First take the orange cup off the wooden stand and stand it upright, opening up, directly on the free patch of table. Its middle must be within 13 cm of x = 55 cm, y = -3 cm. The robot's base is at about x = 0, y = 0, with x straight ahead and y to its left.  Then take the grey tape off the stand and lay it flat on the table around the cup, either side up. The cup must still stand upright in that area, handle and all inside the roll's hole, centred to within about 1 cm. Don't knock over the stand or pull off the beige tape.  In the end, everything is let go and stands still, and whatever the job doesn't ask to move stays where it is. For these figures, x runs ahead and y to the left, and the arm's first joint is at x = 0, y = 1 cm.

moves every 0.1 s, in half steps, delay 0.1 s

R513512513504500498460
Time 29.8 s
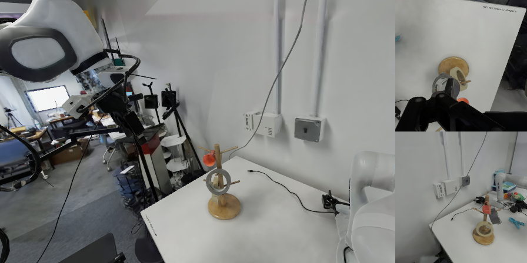C520 R446544363512597521430493571087e351479267

R528526524510500493460
R545542541515498491460
R554554550517496489460
R554558554519496490463
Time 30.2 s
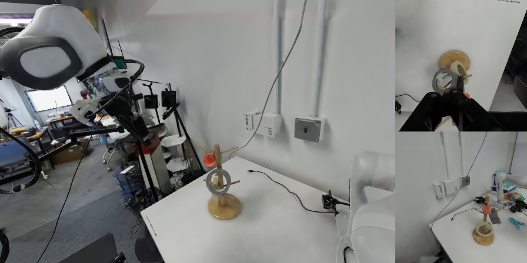C520 R453549368517595527430492571051e354478269

R556558556519494490473
R559558558521494488482
R561556560521494488491
R546544547515494491500
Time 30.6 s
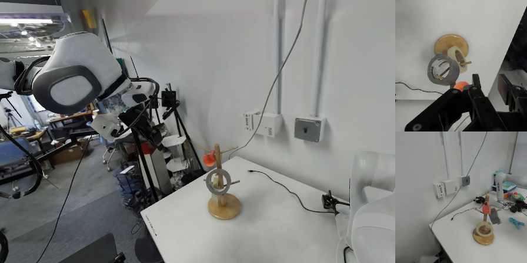C520 R460557375522591535429490570028e360475273

R546544547515494491500
R550544550517494491500
R556548556521494488500
R548542545515496491500
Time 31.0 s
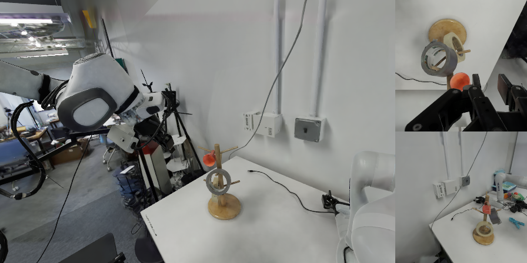C520 R467563382526586543428487568028e369472278

R552546544515496489500
R556548550517496487500
R562550555519496487500
R552542544513496489500
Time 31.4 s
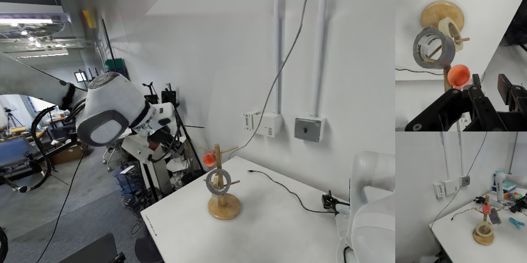C520 R474572389529580552426484566028e382471285

R556540546511496487500
R556530546511496487500
R547518539507496487500
R549516536505498486500
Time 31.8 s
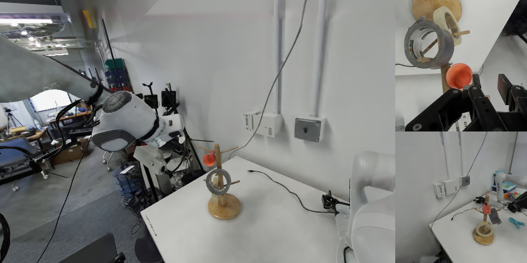C520 R478577393530576557425482564028e390471292

R547512535507498485500
R545512533507498487500
R542510531505498488500
R538506531503496490500
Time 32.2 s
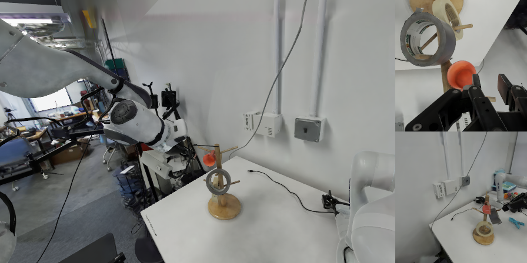C520 R483581396534573560425483564028e393472301

R534506529503496492500
R530504526505496492500
R526504524505496492500
R526504522506496494500
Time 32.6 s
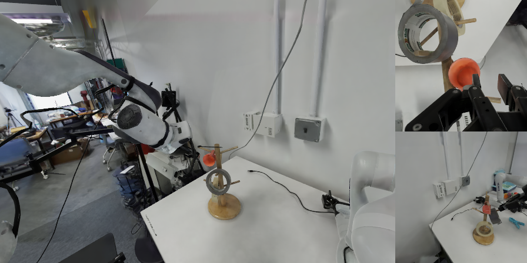C520 R485583398535571561424483563028e393473307

R526502522506498494500
R523500516504498494500
R519496513504498494500
R515494511
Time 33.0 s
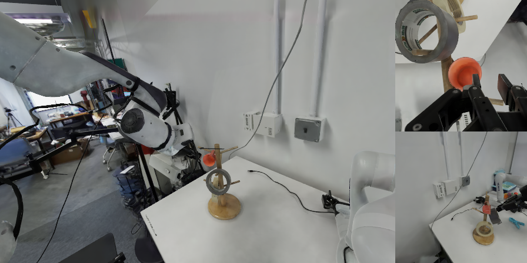C520 R486584400536570561424484563028e393474310

R513492509
R513490509
R513490507
R512492505
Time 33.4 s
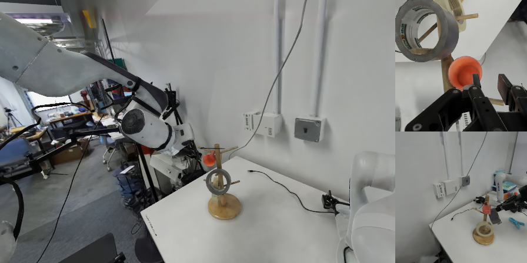C520 R487583401536569562424484562028e393474311

R508496503
R504500502
hold
hold
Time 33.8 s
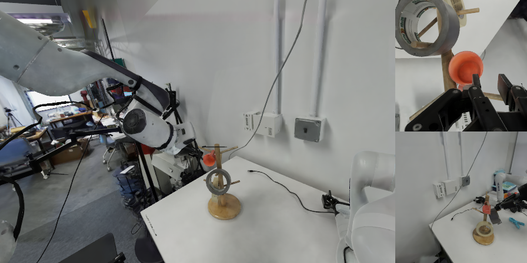C520 R488583401537569563423484562028e394474311

hold
hold
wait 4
R503506508500498500500
R507516514500496500500
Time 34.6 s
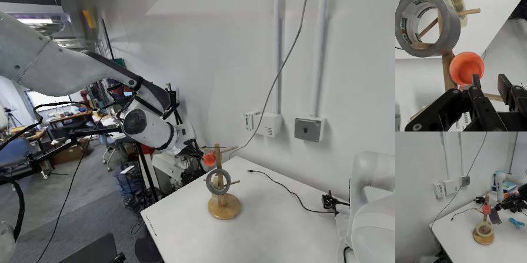C520 R488583401536569563423484562028e394474312

R514528523500494500500
R520538529
R520536525
R520536525
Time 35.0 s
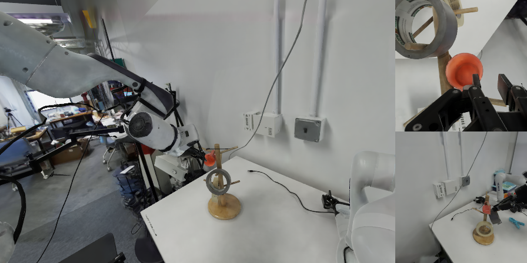C520 R490586404534568565421483559028e394476316

R516532525
R516526523
R513522519
R513516515
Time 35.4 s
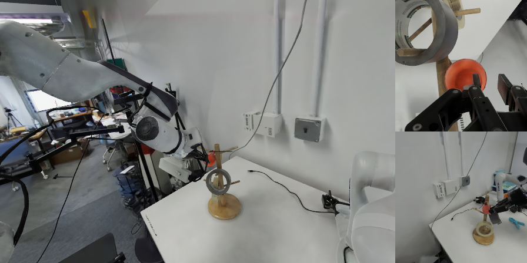C520 R492590408534568564421483559028e394478323

R511514513
R509512513
R509514513
R507512510
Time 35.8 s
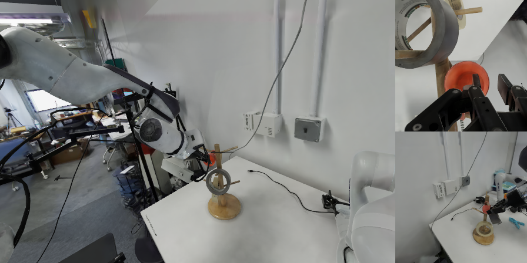C520 R493592410534568564421484560028e394480326

R506508506
R504504504
hold
hold
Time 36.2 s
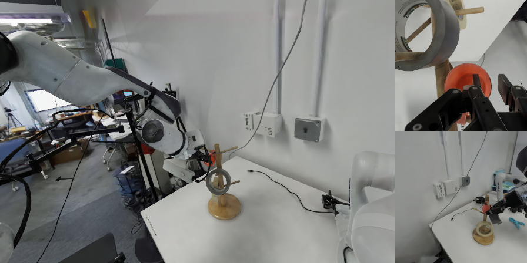C520 R493593410535569564421484560028e395481328

hold
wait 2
R500502500500498500472
R500502500500498500472
R500500500500498500475
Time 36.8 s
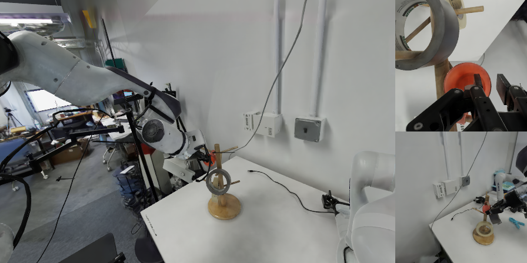C520 R494593410534568564421484559011e395481328

R500500500500500500485
R498500500500500500493
R498500500500500500494
R498500500500500500494
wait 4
R498498498
R498496498
R494492498
R490490499
R480484502
R472480502
R460476505
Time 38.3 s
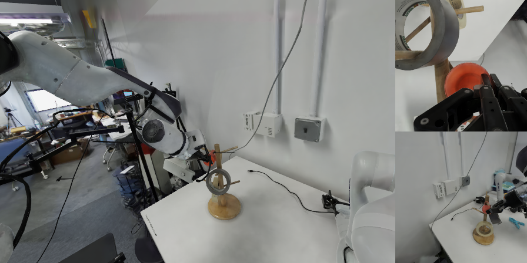C520 R493593411534568565421484559006e394480327

R450474506
R444472504
R440472503
R440472501
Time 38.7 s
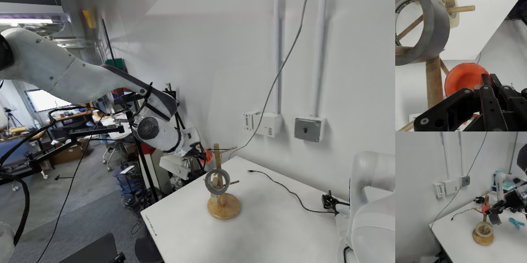C520 R488590414535568564421484559006e393479325

R442472498
R442474496
R443474494
R443474492
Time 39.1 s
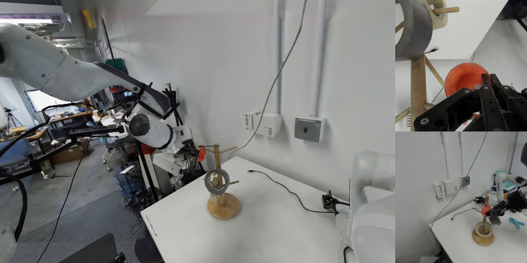C520 R482588415535568565421484559006e392478322

R445474492
R441474492
R439472493
R437474491498500500494
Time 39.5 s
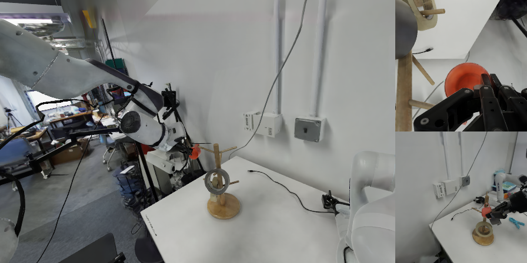C520 R475585417535568565421484559006e390476319

R437476489496498500494
R446492474488496503494
R455508461480494504494
R470524446474492506494
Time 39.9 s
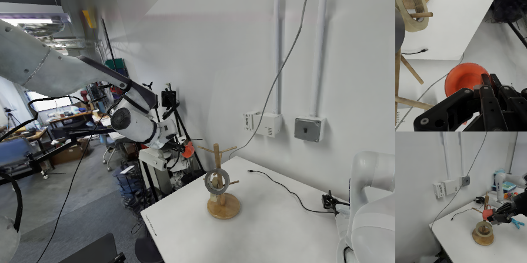C520 R469584417533571563419488557006e389475316

R476528448476494506494
R486532443476496506494
R486530445478496506494
R489518455486500505494
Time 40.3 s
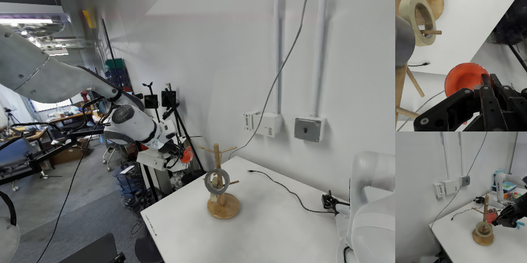C520 R467590411529580553415495553006e390474314

R490520453485500507494
R493518456486498507494
R494528446479496508494
R488530449481496510494
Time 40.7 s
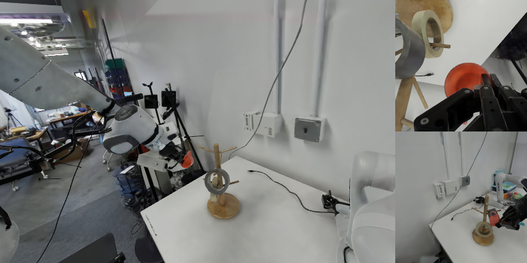C520 R468593407528584547414500551006e391474312

R487524457487498509494
R486534447479496510494
R487544439471492510494
R488538445475494510494
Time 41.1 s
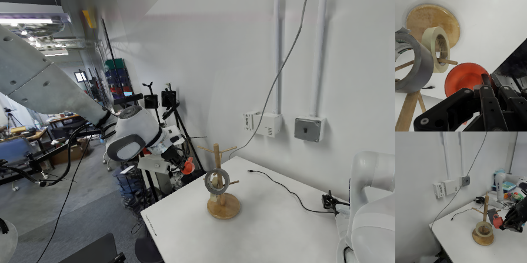C520 R468600400523590536411505546006e392474311

R493546436471494508494
R495554432465492509494
R496546444470494506494
R502552442466494505494
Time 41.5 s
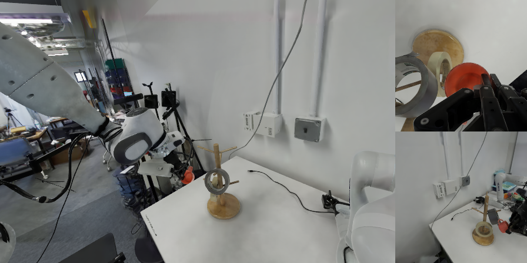C520 R467606392518595524408508539006e393474311

R505558439462492503494
R506548451468494502494
R512552447464494503494
R514556443460492501494
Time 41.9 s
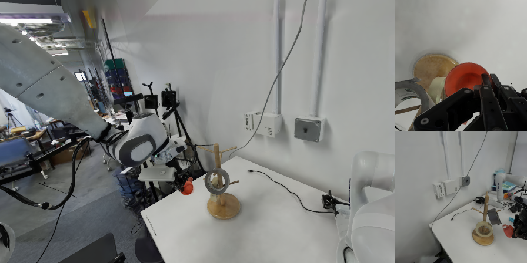C520 R466613384515598510406511532006e394475315

R516546451466494501494
R518550446464492501494
R520554440460488501494
R518544450466490501494
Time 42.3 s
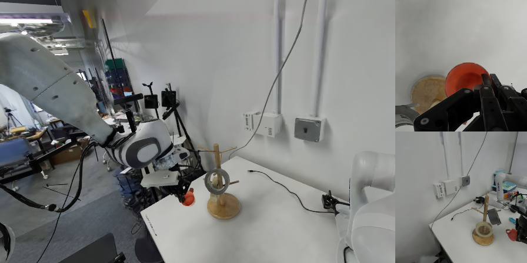C520 R466622375512599492404514523006e394479323

R520548446462488499494
R518554440460484499494
R516544451466488501494
R516548449462486501494
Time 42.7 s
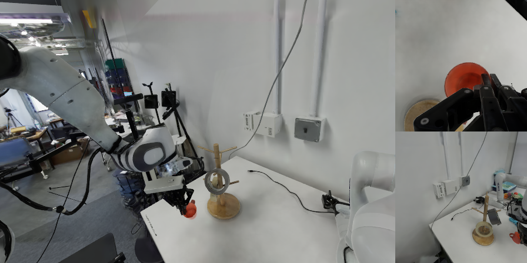C520 R467630366512596476402516514006e395483332

R518552442458484501494
R519542454466486501494
R520550450464486499494
R520550448464486499494
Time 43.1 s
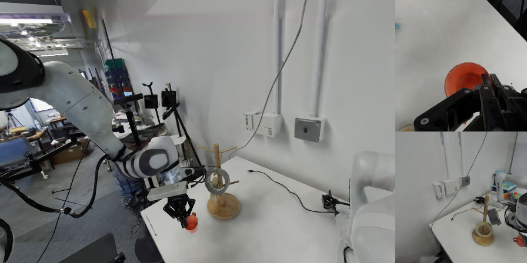C520 R467638359513591461401515504006e395489340

R519542454468488498494
R519544464472490498494
R518540475478492498494
R518536479482494499494
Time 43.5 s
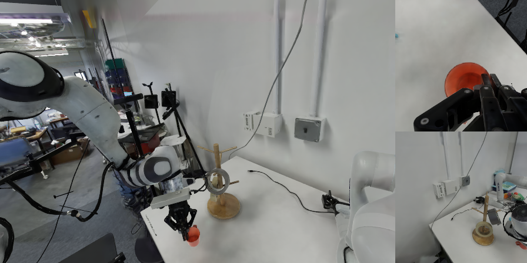C520 R467645353514586451401515497006e396496348

R519528483484496499494
R517518487488496499494
R515512493490498497494
R514510497494498496494
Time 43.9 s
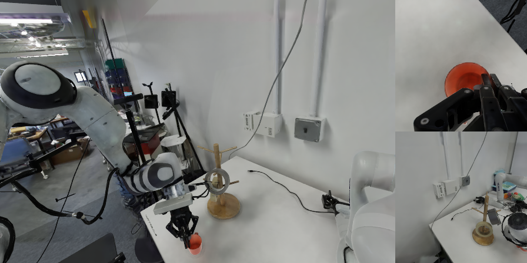C520 R468650351514584447401514495006e396500352

R512510499494500496494
R512512499
R512512499
R512510499
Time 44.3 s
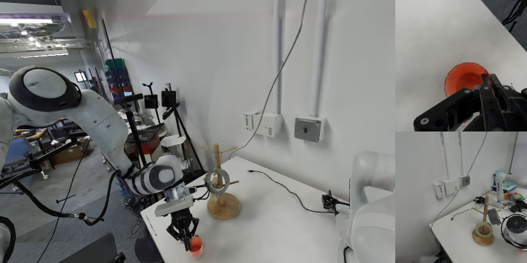C520 R468652351515583446401513494006e397502353

R512504501
R510500501
R510496503
R508496503
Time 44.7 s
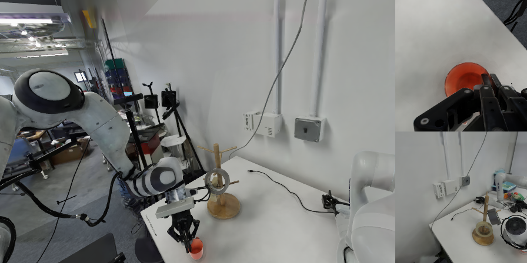C520 R469653350515582445401513493006e397504354

R508496503
R508496503
R508496503
R506496502
R504496500
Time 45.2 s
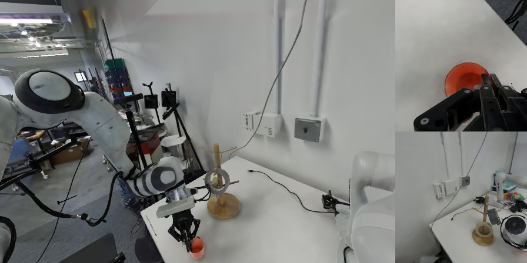C520 R470653351515582445401514494006e398504354

hold
hold
hold
hold
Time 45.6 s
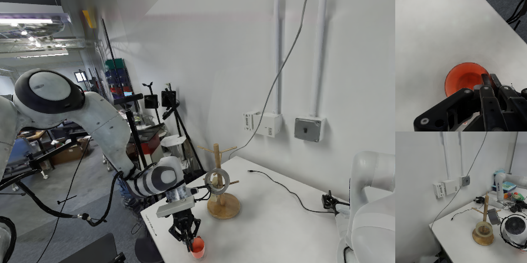C520 R470653351516582445401515494006e398504354

R498504500
R500508500
R500514500
R502520498
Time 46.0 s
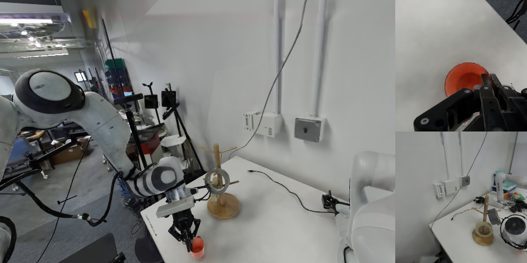C520 R470653351516582445401515495006e398504354

R504520500
R504522500
R504524502
R504520504
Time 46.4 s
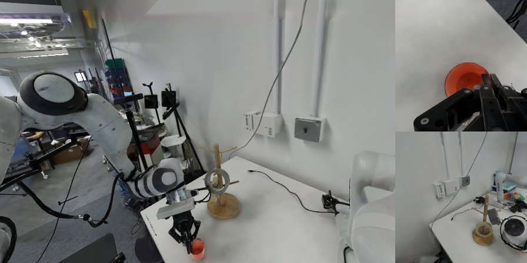C520 R469655350515582444401515495006e398505355

R500500500
hold
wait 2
R500500500500500500530
R500500500500500500530
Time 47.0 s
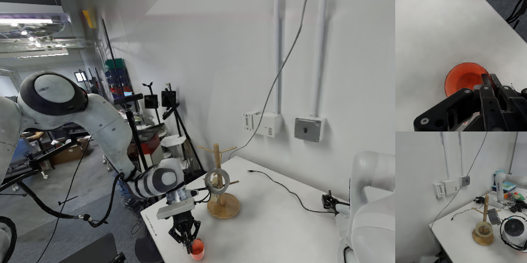C520 R469655350515582444401515495012e399505355

R500500500500500500528
R500500500500500500519
R500500500500500500510
hold
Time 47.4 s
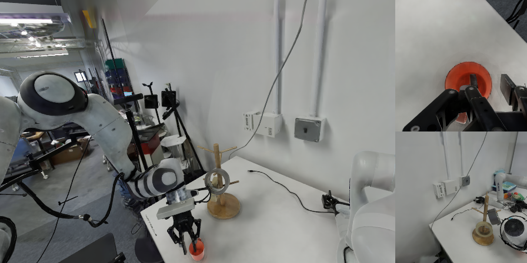C520 R469655350515582444401515495036e399505355

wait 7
R500490500
R500480500
R500460500
R498440502
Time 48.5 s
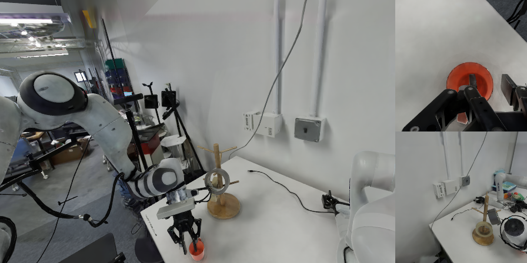C520 R471653350516581444401516495036e398504354

R496424504508502501500
R495412508516502503500
R495414510528504504500
R495420512537506505500
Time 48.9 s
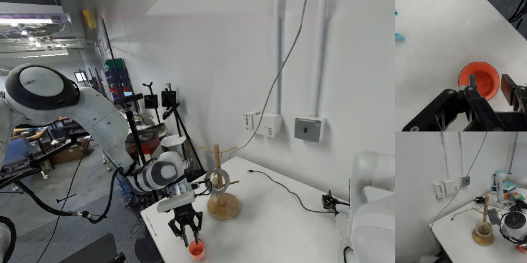C520 R473645353516584448402518498036e397498349

R497432518546506504500
R500442522553508506500
R500448524557508506500
R502448526559508506500
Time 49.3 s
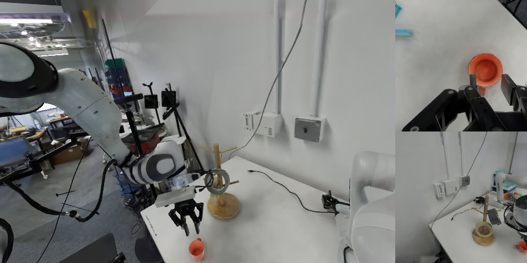C520 R475637357515593467402518507036e399489338

R500448530561508505500
R498446532560508503500
R500444532558506502500
R502442532556506500500
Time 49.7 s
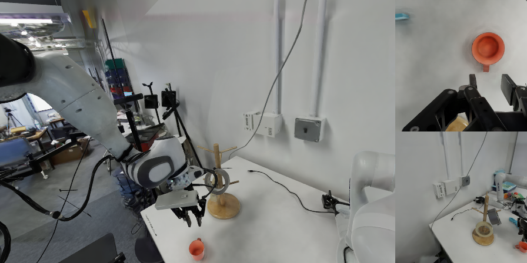C520 R477631362513599494403514519036e403482327

R506442532556506500500
R510442529556506498500
R514444523552504496500
R513452513538502493500
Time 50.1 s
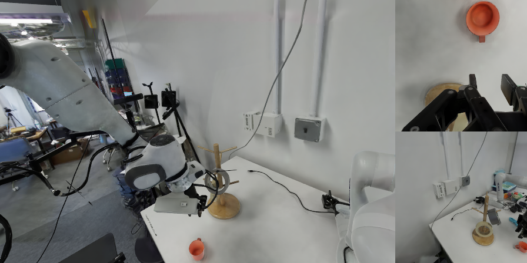C520 R478625367511597521404505528036e405479318

R517452515538502493500
R520448523542504493500
R524446530548504492500
R527442534550504494500
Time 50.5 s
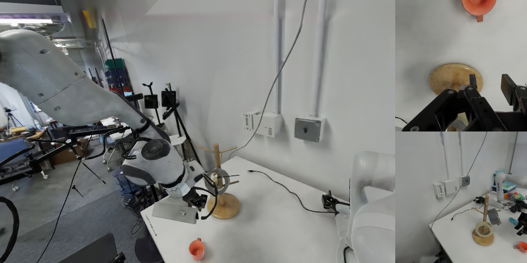C520 R480620370515591539406500534036e405477313

R531440538554504494500
R533438538554506492500
R531438536554508492500
R531438534554508492500
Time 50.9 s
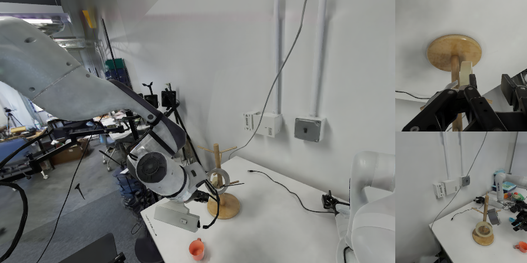C520 R483614376518577561408491538036e406477310

R528438530554508492500
R528442526551508490500
R526446520547508490500
R517456513539508491500
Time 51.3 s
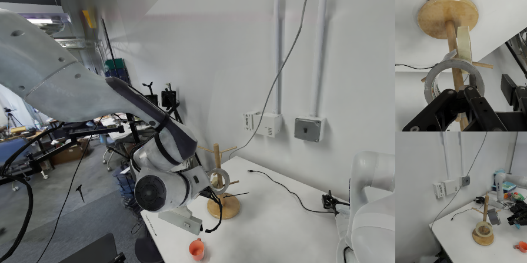C520 R488605382523556580410481540036e407476307

R511466509532506494500
R504480502520504494500
R502490498510500495500
R500496494506500494500
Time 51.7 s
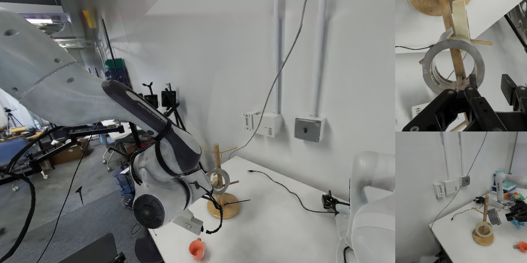C520 R489602383526547584411477540036e407476306

R500498494504500494500
R499500492502500494500
R499500492
R499500492
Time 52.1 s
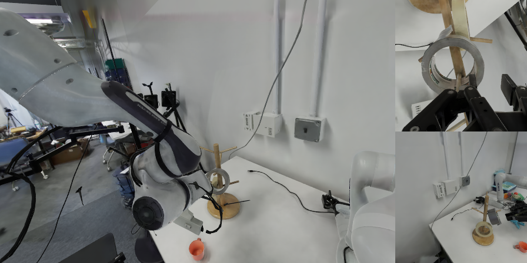C520 R489602383526546585411478540036e407476306

R500498494
hold
hold
hold
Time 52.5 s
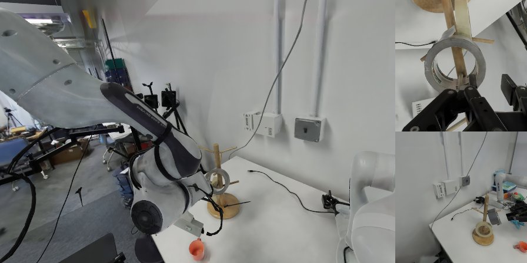C520 R489602382527546585411479540036e408476306

hold
R503502512500500500512
R508508521502500500512
R513518535502500500509
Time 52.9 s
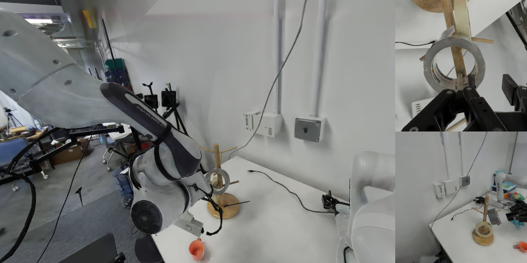C520 R489602383527545585411479540047e408476306

R519526545
R521528542
R523532542
R523532540
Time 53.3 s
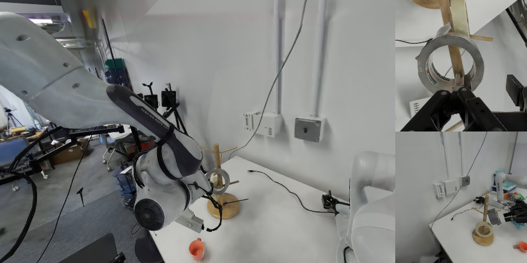C520 R490603387527544586411479539048e410478308

R521530539
R519528537
R516526531
R514524529
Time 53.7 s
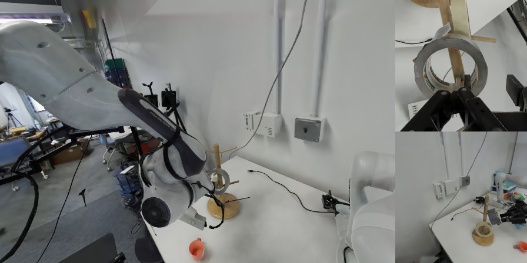C520 R491605391527543586411478539048e413479310

R514524527
R514524527
R512522525
R511522519
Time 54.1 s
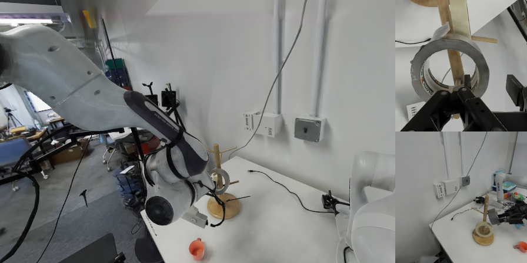C520 R492606394527543586411478539048e415481311

R509520515
R509518511
R509516509
R509516509
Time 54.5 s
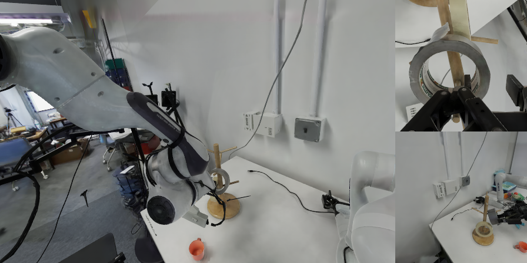C520 R492606394527543586410478539048e416481312

R509514507
R506512506
R504508502
R504504498
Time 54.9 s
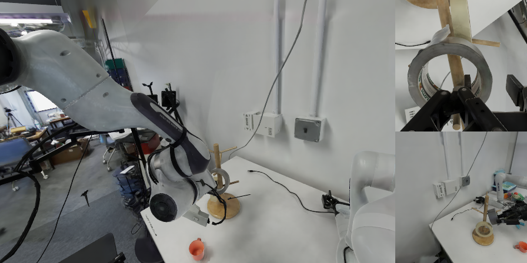C520 R493608396527545585410479539048e417482313

R502500496
R502498496
R500496498
R498496500
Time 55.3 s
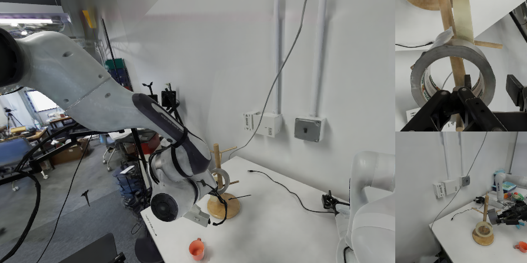C520 R493609395527545585410479539048e417482314

R496496500
R496496500
R498496500
R498496500
R498496500
R498496500
R498496500
R498496500
R498496500
R498496500
R498496498
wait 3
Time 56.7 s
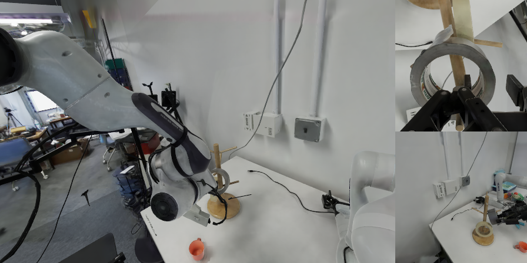C520 R494608396527545585411479539048e417482314

R496502498
R496502498
R496502498500500500460
R498500498500500500460
R498500500500500500460
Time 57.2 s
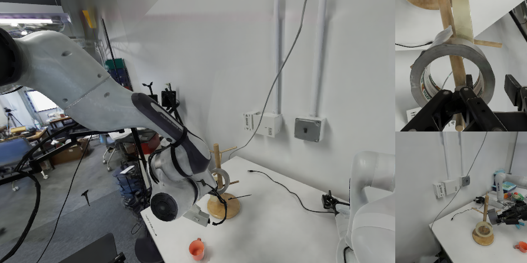C520 R493608395527545585411479540035e416482314

R500498500500500500465
R500498500500500500474
R500500500500500500483
R500500500500500500485
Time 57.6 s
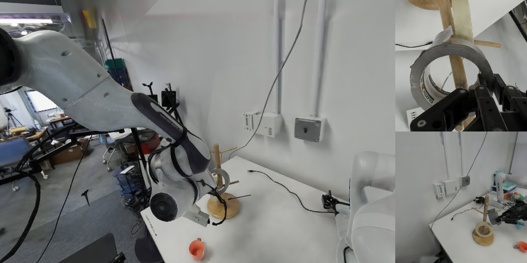C520 R493608395527545585411479540015e416482313

R500500500500500500485
R500500500500500500485
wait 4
R498494496
R497488490
R494474480492500503490
R492462471488500503490
R487446457476498506490
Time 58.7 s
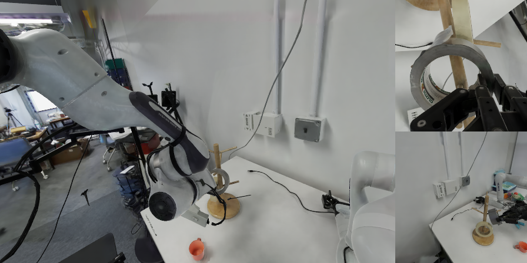C520 R493606393527549583411479541015e412480311

R482434449471498508490
R475422438463498511490
R471416430457498511490
R464414423455500513490
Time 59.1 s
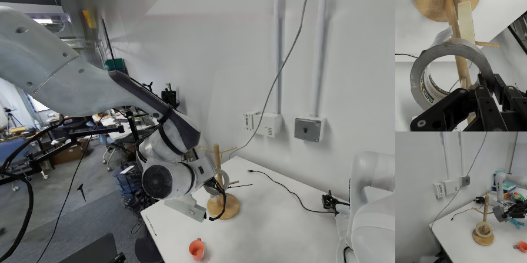C520 R491599385523564574412481543015e403475306

R460414419457502513490
R450424422457508515490
R442436422457512517490
R437464431457518519490
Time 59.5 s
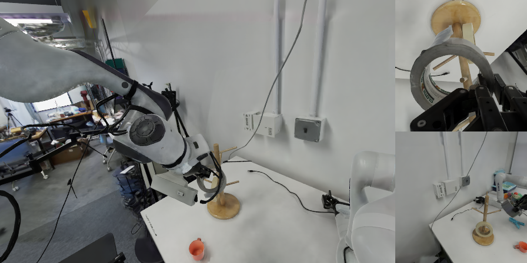C520 R486587374518581556414485549015e389471298

R435486433458522521490
R437526443458524523490
R440558448458524525490
R461554463469516520490
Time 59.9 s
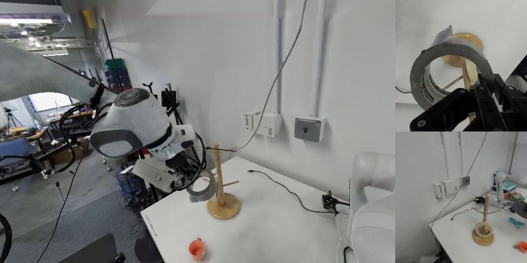C520 R477587366516592536421489561015e379470294

R472568474473514518490
R483578481475512516490
R485592487475512518490
R487604493477512518490
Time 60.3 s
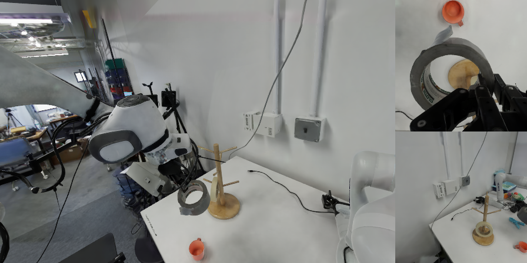C520 R472596363512597523427493568015e381471297

R494610498479510516490
R498612502481510513490
R504586506485508511490
R509586511487506511490
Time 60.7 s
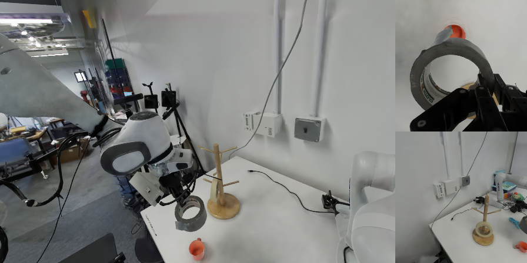C520 R468610361507599513431495572014e390472302

R511588513487506511490
R511598513487508511490
R511582513491506509490
R513582511493506509490
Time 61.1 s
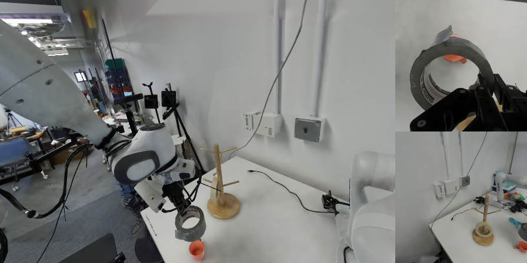C520 R467621362504600506433498574014e401474306

R515576511492504507490
R515572509492504507490
R511566511492504507490
R511560511494502506490
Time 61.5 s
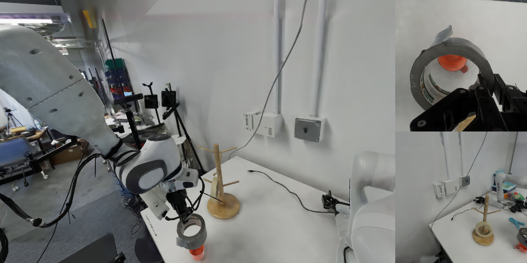C520 R467631362501600503435498576014e410478309

R511552509494502504490
R513544507
R512540505
R510536505
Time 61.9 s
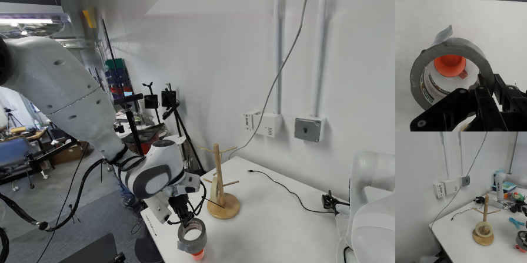C520 R467635362500600502436498577014e414480311

R510536503
R510536503
R510532503
R510526503
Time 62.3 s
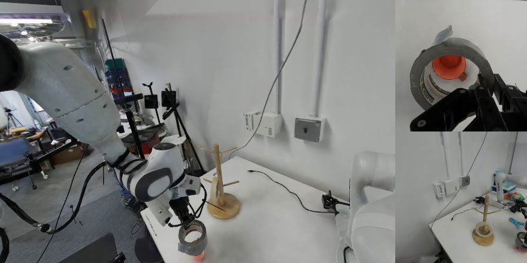C520 R467637363500600502436498577014e416482312

R510520503
R510518501
R510516501
R508516501
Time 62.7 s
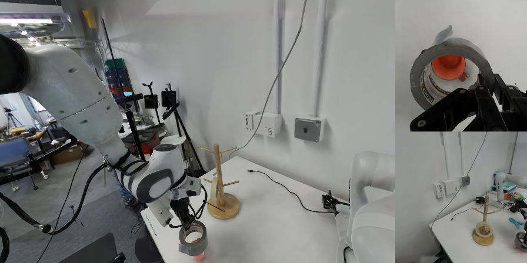C520 R468639363500600502436499577014e418483313

R506512500
R502508500
hold
hold
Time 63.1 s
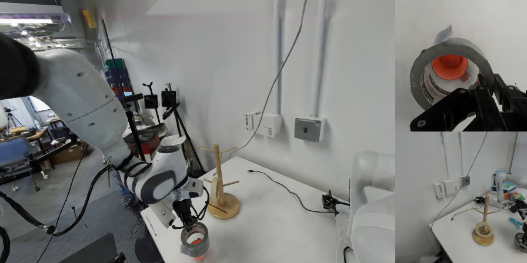C520 R469641363500600501436499577014e420484314

R498494498
R498494496
R498494496
R498494496
R498494496
R498494496
R500494498
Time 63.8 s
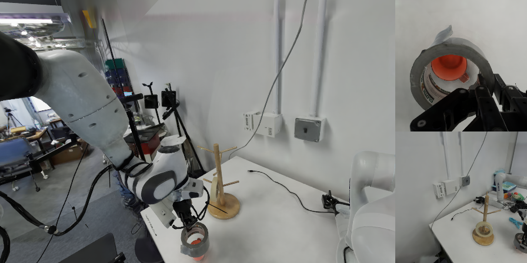C520 R468641363499600501436499577014e420484314

R500494498
R500496498
hold
hold
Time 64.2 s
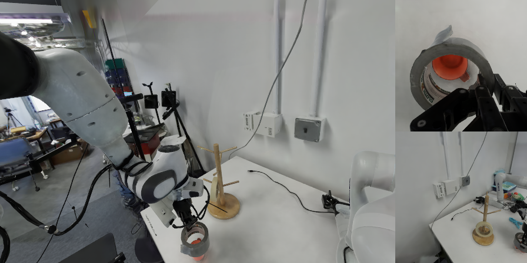C520 R469640363500600501436499577014e419484314

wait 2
R496506494
R493510490498500500490
R493514488
R495518490
R498522494
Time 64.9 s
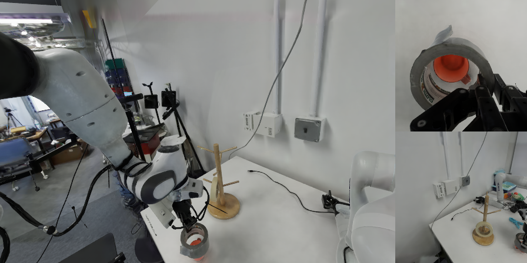C520 R468640362499600500436500577014e419484314

R498526498
R500528502
R501530508
R503532514
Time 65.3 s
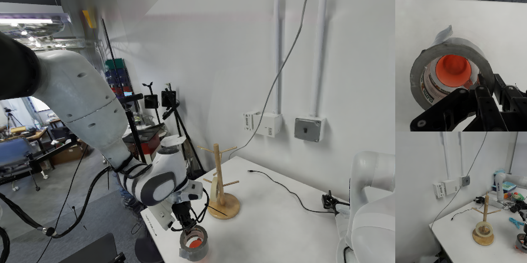C520 R467642360499600498436501577014e420484315

R505532518
R507534517
R509536517
R511536515
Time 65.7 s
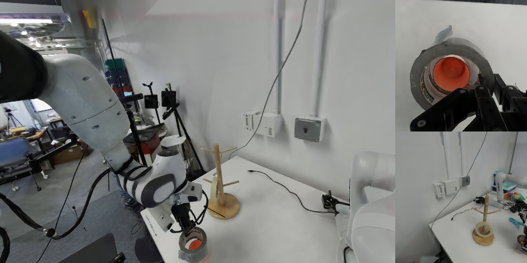C520 R466644361499600498436501577014e421485316

R511538515
R511540515
R511538515
R511538515
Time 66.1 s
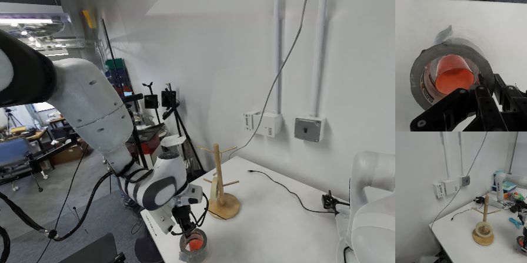C520 R467647361499600498436501577014e422487317

R511538513
R509540511
R509542511
R509542513
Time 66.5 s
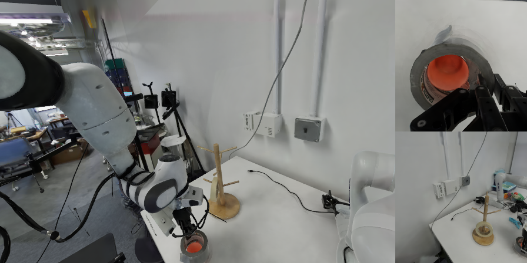C520 R467650361499600498436501577014e424489319

R511538513
R511538513
R511538513
R511532513
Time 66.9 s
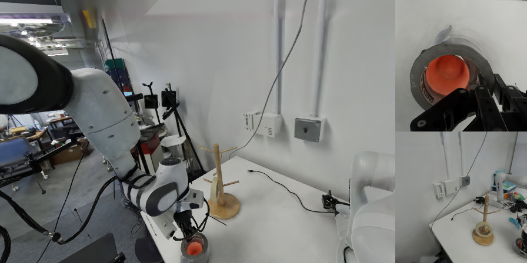C520 R467652361499600498436500577014e426490320

R509528513
R509522513
R509520511
R509520511
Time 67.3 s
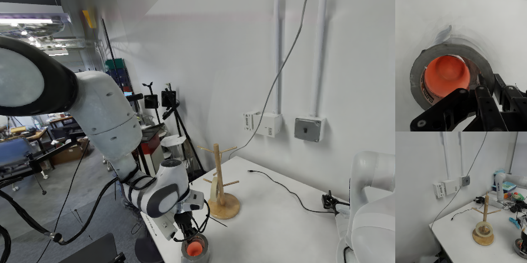C520 R467653361499600498436500577014e426491321

R509520511
R500500500500500500490
R500500500
hold
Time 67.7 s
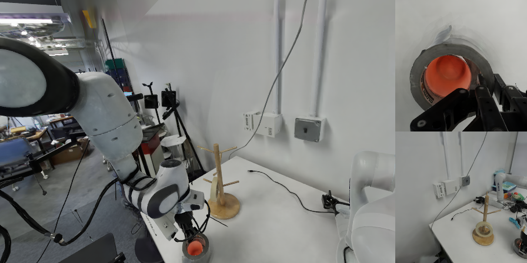C520 R467653362500600499436500577015e427492321

hold
R500500500500500500514
R500500500500500500509
R500500500500500500509
hold
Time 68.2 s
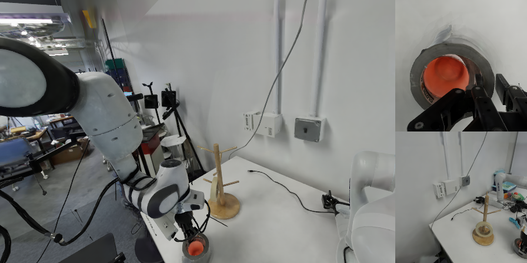C520 R468653362500600499436500577023e427492321

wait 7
R498492498
R498484498
R496464496
R496446496
R489416491
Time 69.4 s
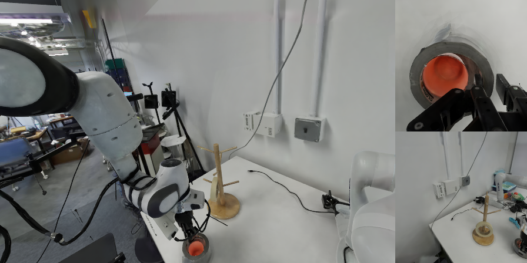C520 R468651363500600499436501577023e424489319

R483394481
R476378470
R469368460
R469382458
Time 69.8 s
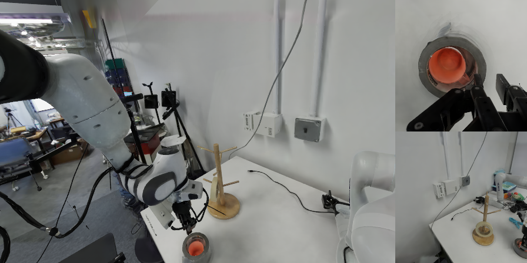C520 R467639362500600499437501578023e417483314

R469398460
R473432468
R480460475
R485480481
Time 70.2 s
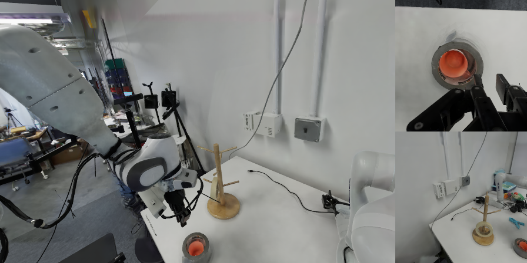C520 R465627359501600499437502578023e406476308

R489492485
R491494487
R493494488
R495492490
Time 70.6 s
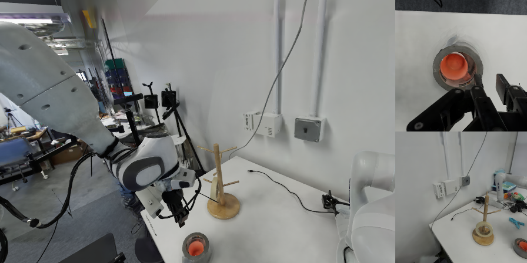C520 R464627358500600499437501578023e405476308

R498492494
R498494498
R498496500
hold
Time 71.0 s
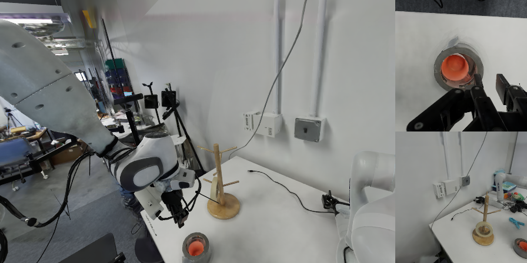C520 R463626357500600499436500577023e404475307

hold
hold
hold
hold
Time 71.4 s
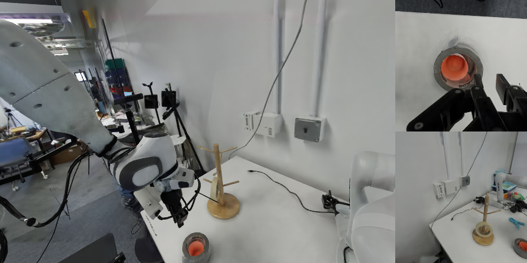C520 R463625357500600499436500577023e403475307

hold
hold
hold
hold
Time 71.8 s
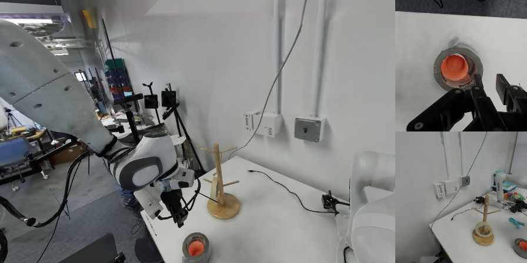C520 R463625357500600499436500577023e403475307

hold
hold
hold
hold
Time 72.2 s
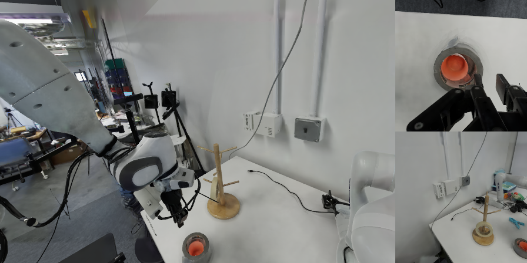C520 R463625357500600499436500577023e403475307

hold
hold
hold
hold
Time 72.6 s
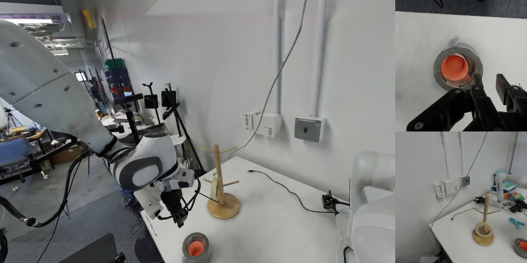C520 R463625357500600499436500577023e403475307

done
